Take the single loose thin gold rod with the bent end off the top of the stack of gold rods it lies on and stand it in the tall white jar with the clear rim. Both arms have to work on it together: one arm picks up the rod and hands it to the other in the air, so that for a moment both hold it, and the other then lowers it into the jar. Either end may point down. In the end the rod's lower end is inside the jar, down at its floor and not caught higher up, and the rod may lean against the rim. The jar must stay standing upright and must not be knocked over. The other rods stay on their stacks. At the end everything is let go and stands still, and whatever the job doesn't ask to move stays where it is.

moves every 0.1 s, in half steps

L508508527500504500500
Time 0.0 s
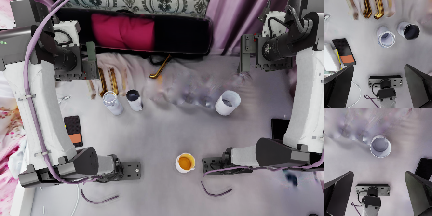C569 R571621333496589546600501507087 L436622327500589546600498504087

L513516553502510500500
L523524578502514500500
L526522591506514501500
L530516593510514501500
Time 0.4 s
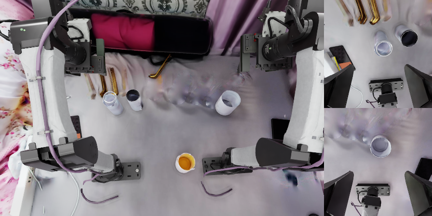C569 R571621333496589546600501507087 L439628336504591542600497497087

L520500572514510503500
L524498570516510501500
L529502575514510501500
L536512586512514501500
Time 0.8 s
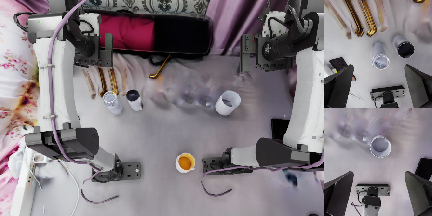C569 R571621333496589546600501507087 L443632346506589544600498491087

L530510571510510501500
L532512567510510501500
L536510570514510501500
L545514580514512499500
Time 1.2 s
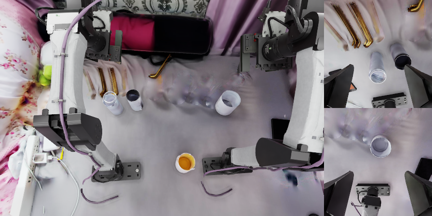C569 R571621333496589546600501507087 L449637355509589544599498484087

L536512568512510499500
L536514566512508499500
L542516566512510499500
L554522573512512499500
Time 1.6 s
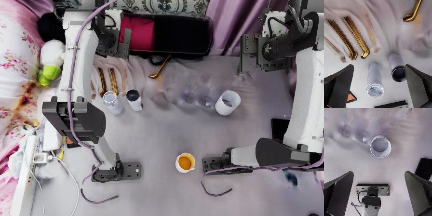C569 R571621333496589546600501507087 L455642363512589545598498478087

L545516562510510499500
L545520560510508499500
L547518560512508499500
L556524565514510499500
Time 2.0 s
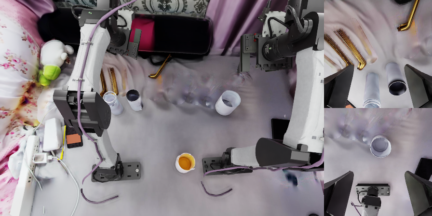C569 R571621333496589546600501507087 L462649370514588545596498473087

L547518556512508499500
L549522555510508499500
L551526555510508497500
L561532560512510497500
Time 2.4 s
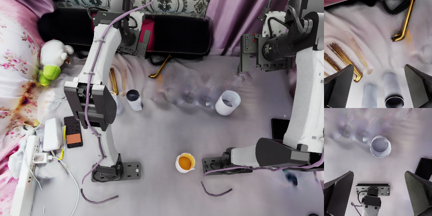C569 R571621333496589546600501507087 L470656376517588545594499467087

L552524549510508497500
L554526547510508497500
L556530549510508497500
L566536552510510497500
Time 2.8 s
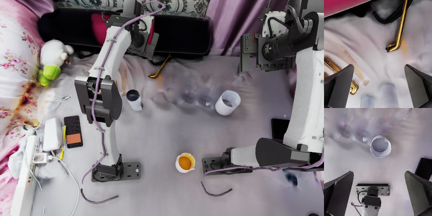C569 R571621333496589546600501507087 L477663380520587545592499462087

L554528545510508497500
L555532541510508497500
L557532541510506497500
L560542542510508497500
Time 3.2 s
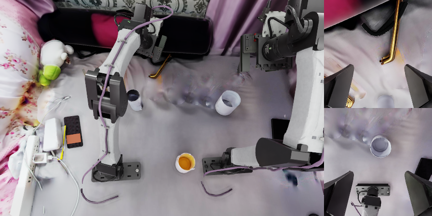C569 R571621333496589546600501507087 L485670384522587545590499457087

L555540535508506497500
L547536530508506497500
L536528527508504497500
L532528523508502497500
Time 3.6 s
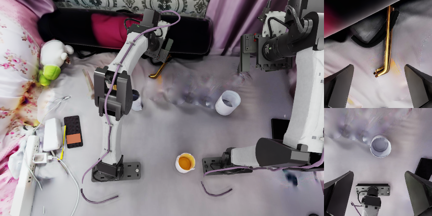C569 R571621333496589546600501507087 L491675387525585546589499454087

L529534517
L527538512502502498500
L521538510
L517536510
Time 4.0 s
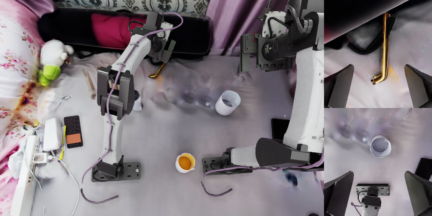C569 R571621333496589546600501507087 L494678388526584547588500452087

L517534508
L518532506500502500500
L520534504
L516530503
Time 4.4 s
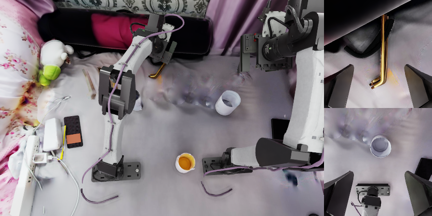C569 R571621333496589546600501507087 L496681389526584547587500452087

L512526503
L508520503
L506518503
L506518503
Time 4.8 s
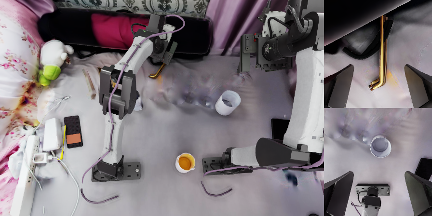C569 R571621333496589546600501507087 L496681389527584547587500451087

L506518503
L506516501
L504512500
L502504500
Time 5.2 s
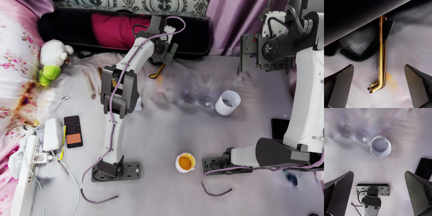C569 R571621333496589546600501507087 L497684389526584547587500451087

hold
hold
hold
L498506496500500500490
L497510492500500500490
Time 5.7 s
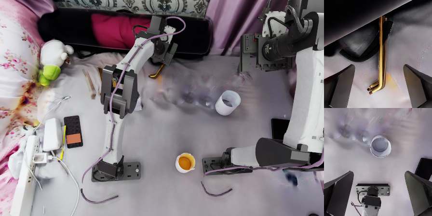C569 R571621333496589546600501507087 L497685389526585546587500451081

L497510490500500500493
L499500494502500498489
L500488500506500497489
L502482500506500497494
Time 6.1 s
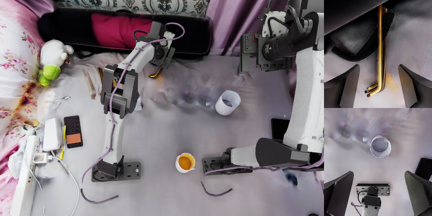C569 R571621333496589546600501507087 L496691386525586544587499452067

L502480500506500497490
L502476502508500497490
L502474500508502497493
L502474500508502497489
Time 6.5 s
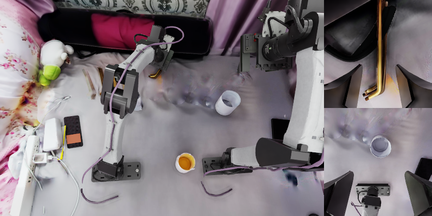C569 R571621333496589546600501507087 L496694385525587543588499452055

L504468502510502497490
L503464506510502497494
L505462507511502495491
L505462509512502495491
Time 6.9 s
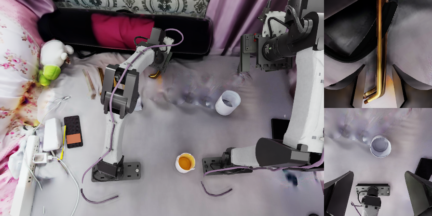C569 R571621333496589546600501507087 L496697384525587543588499452041

L503466506510502497494
L504468504510502497500
L504474504508502497500
L504476500506502497500
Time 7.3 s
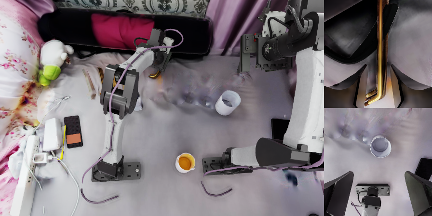C569 R571621333496589546600501507087 L496697385525586545588499452038

L504482500506502497500
L500500500500500500500
L500500500
hold
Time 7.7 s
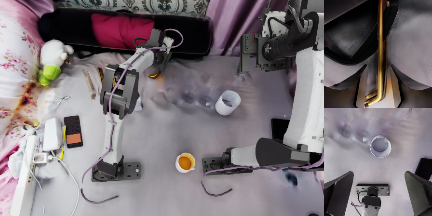C569 R571621333496589546600501507087 L496697385526585546588500452038

hold
L502492498500502500500
L502486498
L504480500500504498494
L504476500502504498494
L504476500
L504476500
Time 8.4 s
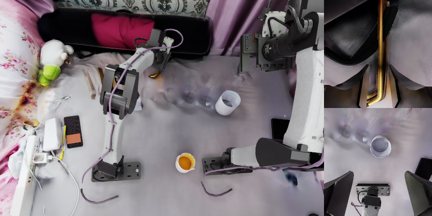C569 R571621333496589546600501507087 L496697385526585546588500452032

L502476500
L502476500
L502476500
L502476500
L502478500
L502478500
L504478502
L504478504
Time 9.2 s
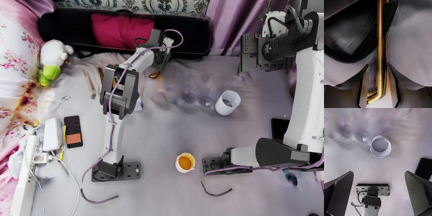C569 R571621333496589546600501507087 L495697384525586545587500452032

L505478507
L505482509
L505488507
L504496504
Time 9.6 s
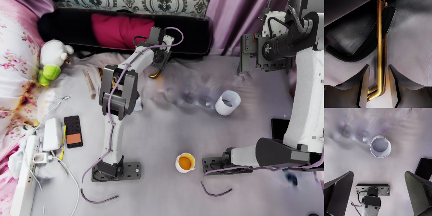C569 R571621333496589546600501507087 L496694385526585546587500451032

hold
hold
hold
hold
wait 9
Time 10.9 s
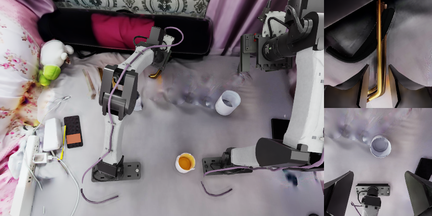C569 R571621333496589546600501507087 L496693385526585546587500451032

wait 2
L500506498498500500494
L498506498498500500494
L500506498498500500470
L500506498498500500473
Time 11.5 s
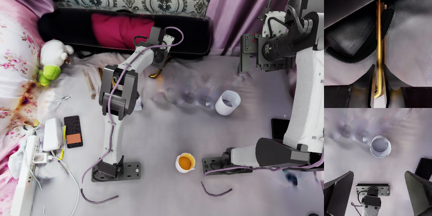C569 R571621333496589546600501507087 L496693386527584547587500451009

L498506500498500500488
L498506500
L498506500498500500496
L498506500
L498504500
L498506500
L498506498
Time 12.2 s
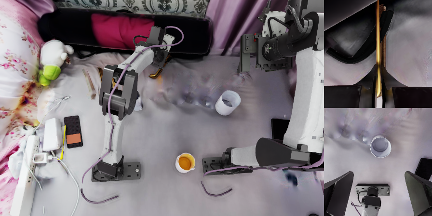C569 R571621333496589546600501507087 L497693386527584547587499451005

L496508498
L496510496
L496508496
L496508496
L498508496
L498508496
L498508496
L498508496
L498508496
L498508498
L498508498
L500506498
hold
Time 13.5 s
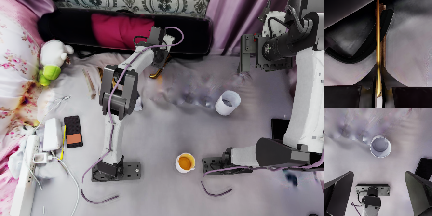C569 R571621333496589546600501507087 L497693386527584546587499450005

hold
L497492490500500500507
L494480481
L487460461498496500500
L481440440496492498500
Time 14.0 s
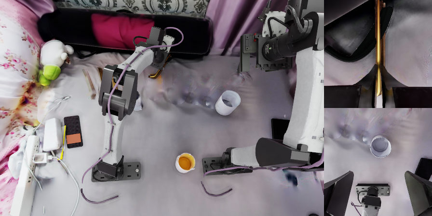C569 R571621333496589546600501507087 L496693383527585545587499451005

L481438440496492498500
L481420442497486492500
L481410440499480488500
L478406428495474486500
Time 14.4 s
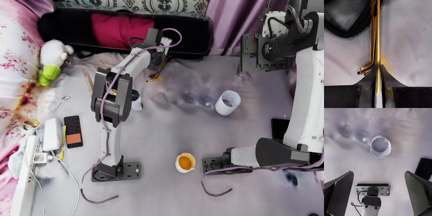C569 R571621333496589546600501507087 L493687374526587542589495455005

L485422442497478488500
L483424442493472483500
L480432434488466481500
L478444436486468483500
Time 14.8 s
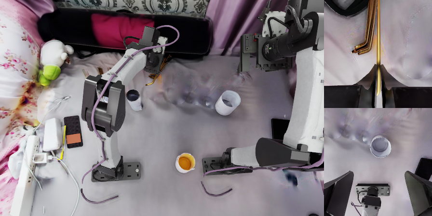C569 R571621333496589546600501507087 L492679367526587541593488466005

L476436438486462481500
L476434438484456478500
L474436429480452476500
L476436428478448474500
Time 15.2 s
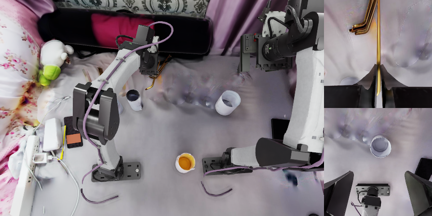C569 R571621333496589546600501507087 L489671359526588539596478485005

R484500505504500498500 L478440432478446474500
R469502509508500497500 L480444434476446474500
R442502515516500497495 L482448438476446476500
R430494518528504497495 L482450438476446476500
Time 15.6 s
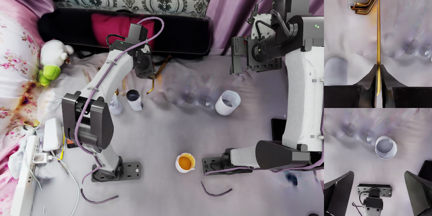C569 R563624334494589545599501511085 L487665353526589536594468511005

R424482519538508499494 L483452440476446476500
R424476521542510504494 L483452440476444476500
R425474525543514508494 L485452444476444476500
R423476527543516512494 L485454446476444478500
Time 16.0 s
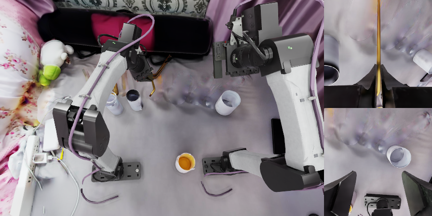C569 R549625333492582556599500515077 L486659347527591533585462537005

R424476523543516516494 L485454448474444478500
R424472521542516522494 L484454450474444478500
R426466517542516526494 L486454455476444478500
R426464515541514530494 L486448457478444478500
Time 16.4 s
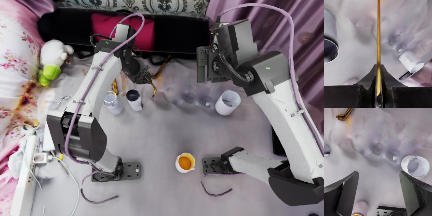C569 R535626333486573567599505515069 L484656343527592527569462561005

R427464511539514532494 L488446459478444478500
R427462509537514535494 L487446461478444478500
R429460508535512537494 L487444465480444480500
R429460504533512539494 L487442467480444480500
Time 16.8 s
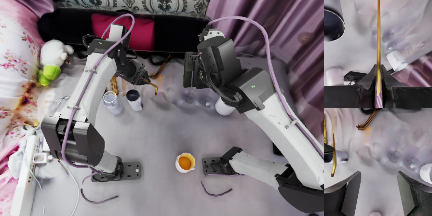C569 R522627331478563574598515516060 L483652339528593523548466581005

R432458502530512541494 L487440469482444480500
R432456500530510543494 L487440469482444480500
R434456498528510545494 L487442469480444482500
R436456496526510547495 L487442469480444482500
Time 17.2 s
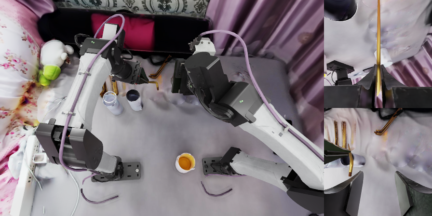C569 R512628328470555578595526518053 L481648337529594520527472592005

R434454498524510548500 L485444470480442482500
R434452498522508550500 L483446468480442482500
R434454502518508550500 L485448468481448484500
R437454506516506548500 L487454471485458487500
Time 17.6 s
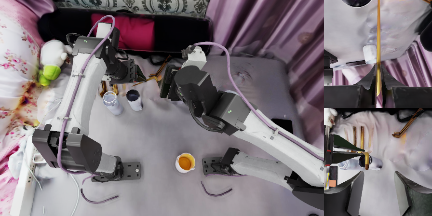C569 R501628325460544580589541521051 L479644335531594517499483598005

R451454510514508541500 L490460475491468491500
R456462518513508535500 L492466477495476493500
R462472525511506529500 L492466479497480494500
R465480527510506523500 L492468479499484494500
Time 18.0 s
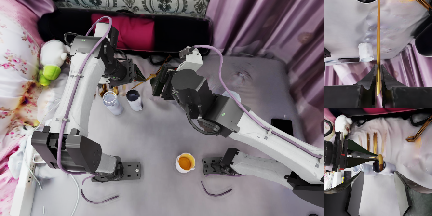C569 R495626326456536582583551522051 L479643335531594515489488599005

R470484525508506519500 L492468479500486496500
R476480520507504517500 L492468481502490496500
R480478520507504515500 L494470481504492496500
R484482521505504512500 L494470481504492496500
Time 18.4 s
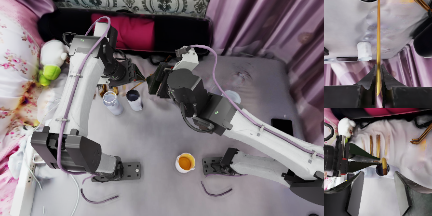C569 R492627328455534582582553522051 L479642334531594515487489598005

R484486523505504512500 L494470481504492496500
R482486522505504512500 L495476484502494498500
R486482519505502512500 L497488488
R489480515505502512500
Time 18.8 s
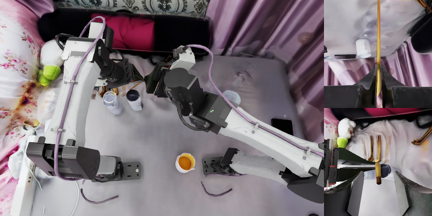C569 R490628329455534583582553522051 L478638332532593517484487598005

R493478513505502512500
R493480511505502511500
R493482509505502511500
R493482509503502510500
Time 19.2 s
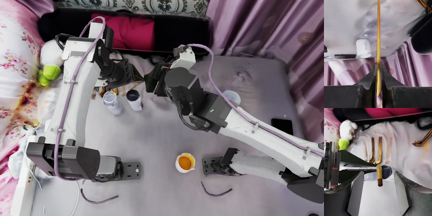C569 R490626330455532583581555523051 L478638332532593517483488598005

R493486509503502508500
R495492506
R498494504
hold
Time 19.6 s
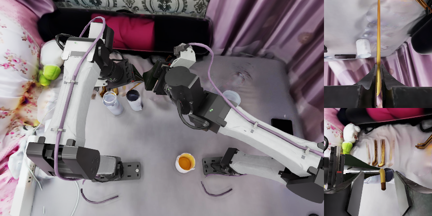C569 R489625331454530584579557523051 L478638332532593517483488598005

hold
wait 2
R504504502500500500494 L500502502500500500504
R507506507500500500494
R505506507500498500488
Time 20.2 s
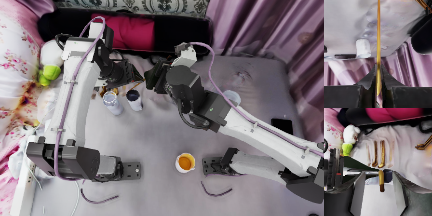C569 R490625332455530584579557522044 L478638332532593517483488598005

R502508502500498500488
R500504498500498498488
R498504496500498498488
R500504496500498498488
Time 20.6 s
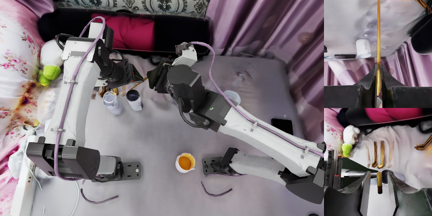C569 R490625332455530584579558522026 L478638332532593517483488598005

R500504496500498498488
R500504496500498498488
R500502496500498498489
R500500498500498500491
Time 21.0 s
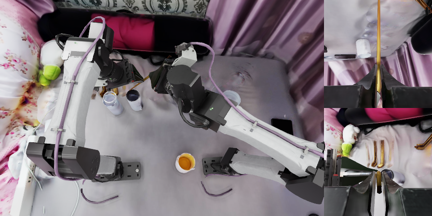C569 R490626332455530584579558522011 L478638332532593517483488598005

R500500498500498500494
R500500498500500500495
R500498498500500500495
R500498498500500500495
R502500500500500500504
R502500500
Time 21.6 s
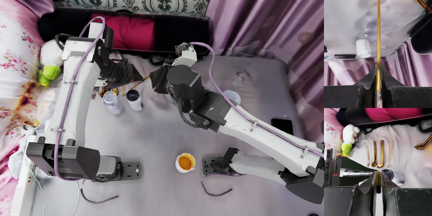C569 R490626332455530584579558522007 L478638332532593517483488598005

L500500500500500500540
L500498500500500500540
L496490502502500500527
L492484501
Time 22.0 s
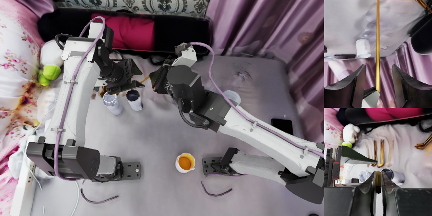C569 R490626332454530584579558522007 L478638332532593517483488598045

R484488501503494494500 L469466513506498501500
R468478503503490488500 L448450519510498501500
R470478503503490488500 L457460510506500503500
R457474504502488482500 L451470506506502503500
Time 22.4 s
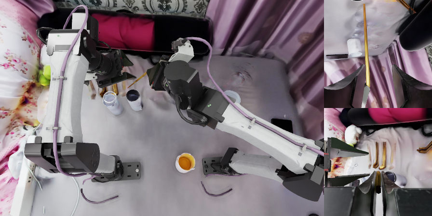C569 R487623333453529583579555526007 L470632337531592524479482596045

R450480499500482476500 L447478503504502504500
R438478500501480472500 L429476512506498505500
R436484496501478468500 L421476513510498505500
R438492492501476466500 L423480511509500507500
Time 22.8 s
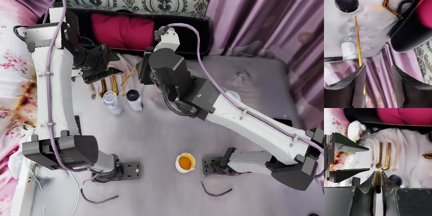C569 R478616335448531580581548534007 L458629341528591530474477594045

R440496493501476466500 L425482509509502507500
R443502491501476464500 L425484507509502507500
R441504489503476464500 L421486503509502507500
R443506487503476464500 L422488501507500507500
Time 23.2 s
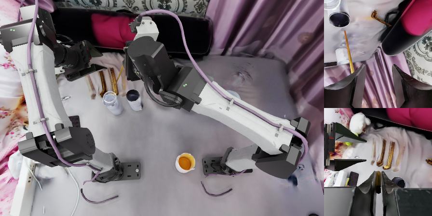C569 R468612334444534575582536545007 L443627343523590536471472591045

R443510487503474466500 L422488499507502509500
R445514485503474466500 L422490497507502509500
R447516485503476466500 L422492493507502509500
R445520481503474466500 L421494489507500511500
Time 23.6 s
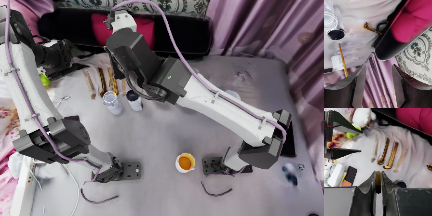C569 R459610334439538570579525555007 L429626344518590540468467589045

R448524479503474466500 L423494487507500511500
R454528480503476466500 L431494486507502511500
R467530483501482472500 L451494490505504509500
R468532481501482472500 L461496490505504507500
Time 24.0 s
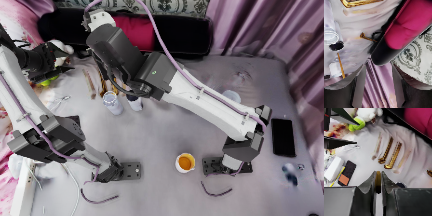C569 R452609332436542564575516564007 L417625342513589543467463587045

R470532481503480472500 L469496491503504506500
R466530481502480474500 L469496491503504506500
R470536481502482474500 L471494491503504506500
R475536484500486478500 L478496494504504504500
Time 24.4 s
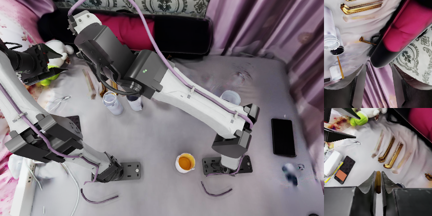C569 R447609330434545561570508570007 L411625341511589545467461586045

R479534484500488480500 L488496495
R481532484500488480500 L498496498
R479530484500488482500 L502496498
R479532484500488482500 L502496498
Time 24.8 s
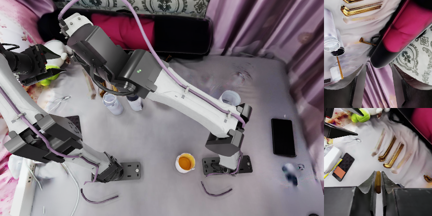C569 R445610329433546558567504574007 L410625341511589545467460586045

R481536486500488482500 L502496498
R485534489497492484500 L502496498
R489532491497494486500 L500496498
R493528491497496488500
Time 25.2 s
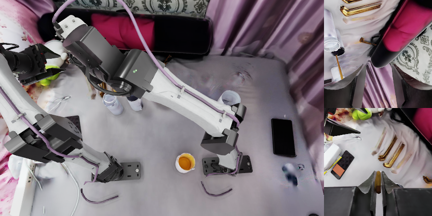C569 R443611328433548557565501576007 L410625341510588546469459586045

R495528491497496490500
R493528491497496490500
R493526491497498492500
R493524493497498492500
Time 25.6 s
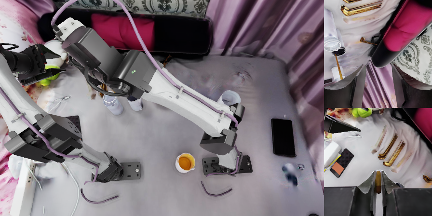C569 R443612328433549556564500576007 L410625341511588545469460586045

R496518496497498494500
R500508500
hold
R502496502
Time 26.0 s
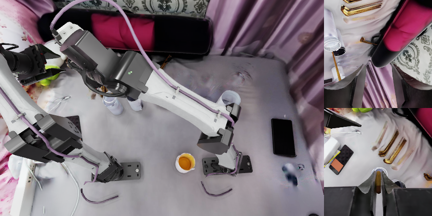C569 R442615327434553554564500577007 L410625341511588545469460586045

R502496504
R502496504
R502496502
R502498502
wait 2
R498498500503502506500
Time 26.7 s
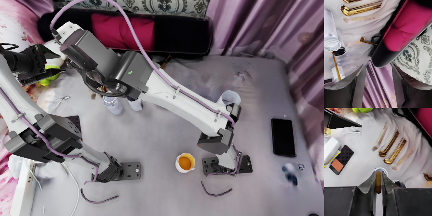C569 R442615327434553554563500577007 L410625341511588545469460586045

R494496499507502511500
R494504499507502511500
R494484497509500517500
R494470497512500525500
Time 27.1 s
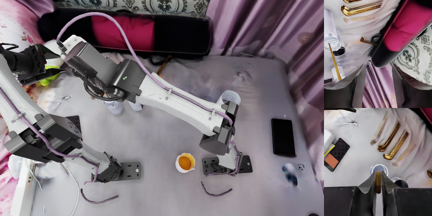C569 R442626327437557553563498577007 L410625341511588545469460586045

R494470499514500527500
R492488499514500527500
R486502503514500527500
R488518501514500525500
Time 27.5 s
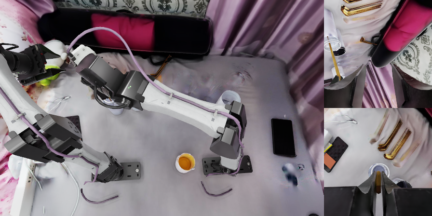C569 R443636327436556553563499577007 L410625341511588545469460586045

R486520501514502527500
R488490501514502527500
R490482499515502530500
R492480497515502530500
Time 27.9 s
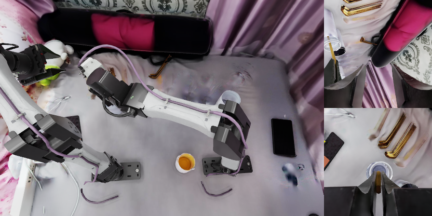C569 R443648326435554554563499578007 L410625341511588545469460586045

R496484496516502528500
R496486496514502523500
R498480498512502521500
R500476498512502519500
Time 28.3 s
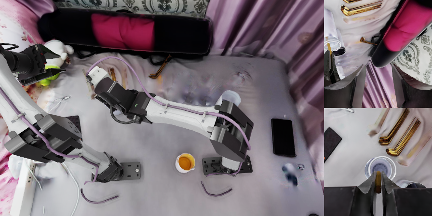C569 R444656325434552554563499578007 L410625341511588545469460586045

R500466498512502519500
R500464498512502519500
R502470496509504515500
R504476496509504513500
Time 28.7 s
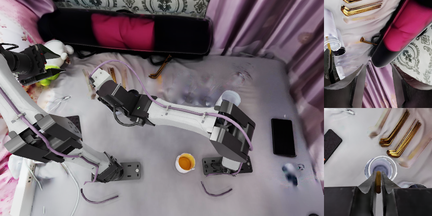C569 R444657325432549554562500578007 L410625341511588545469460586045

R506482497507504509500
R506482497505504509500
R510488497506504505500
R512494495504504504500
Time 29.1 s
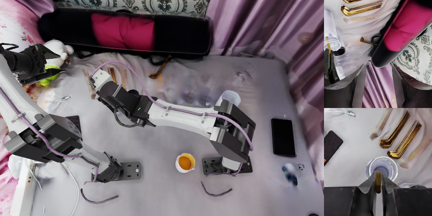C569 R443657325431547555562500578007 L410625341511588545469460586045

R512496495504504502500
R512496495
R512496495
R512496495
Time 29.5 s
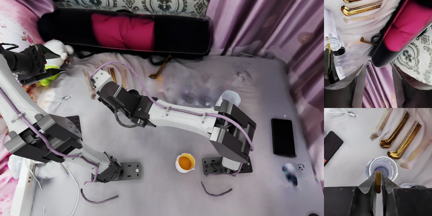C569 R444657325431547555562501578007 L410625341511588545469460586045

R512496495
R510496497
R508496499
R506496501
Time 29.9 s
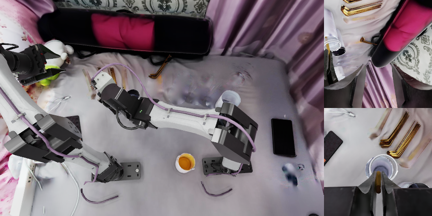C569 R444657324431546556563500578007 L410625341511588545469460586045

R506496501
R504496500
R502496500
R502496500
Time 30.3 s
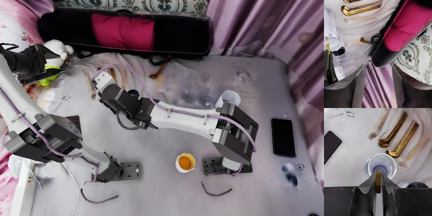C569 R445657324432546557564499577007 L410625341511588545469460586045

R500496500
hold
R500496500
hold
R500496500
hold
R498496500
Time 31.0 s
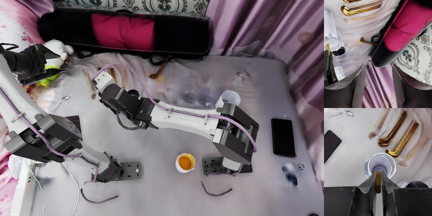C569 R445657324432546557564499577007 L410625341511588545469460586045

R498496500
R498496500
R498496500
R498496500
R498496500
R498496500
hold
R498496500500500502524
R498496500500500502524
R498494500500500502537
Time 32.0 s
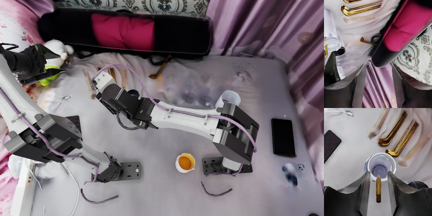C569 R445657324432546557564499577034 L410625341511588545469460586045

R498494500500500502521
R500482498500500502513
R502468496
R515438487
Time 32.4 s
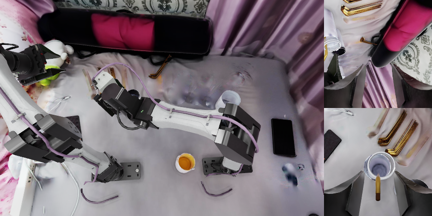C569 R446655324432547557564499577050 L410625341511588545469460586045

R522408478
R537394465
R548396454
R541442468
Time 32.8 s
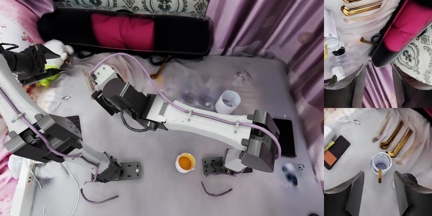C569 R451637318429542556562500578050 L410625341511588545469460586045

R524484484497502494500
R508516501497504492500
R502528504497504492500
R498522504497504494500
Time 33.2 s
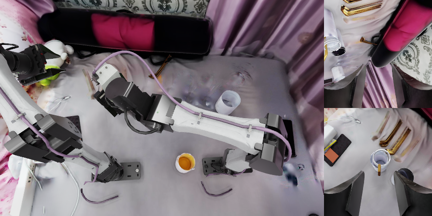C569 R454635317430544556563500578050 L410625341511588545469460586045

R496520504
R494518503
R491516505
R492514503
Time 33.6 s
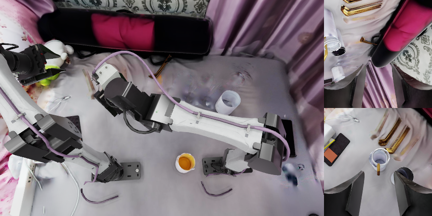C569 R454636317431545557564500577050 L410625341511588545469460586045

R494512501
R498504500
hold
hold
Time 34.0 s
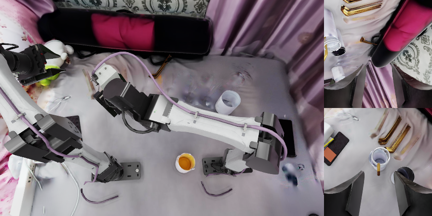C569 R454637317432546557564499577050 L410625341511588545469460586045

hold
hold
hold
hold
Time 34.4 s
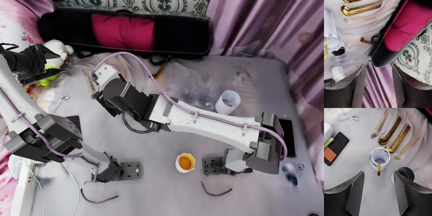C569 R453637317432546557564499577050 L410625341511588545469460586045

hold
hold
hold
hold
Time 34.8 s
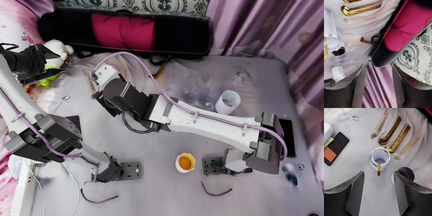C569 R453637317432546557564499577050 L410625341511588545469460586045

hold
hold
hold
hold
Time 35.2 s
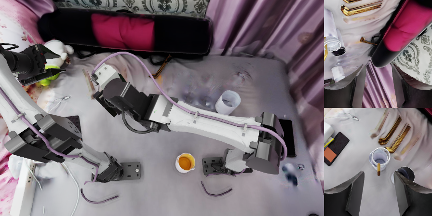C569 R453637317432546557564499577050 L410625341511588545469460586045

done
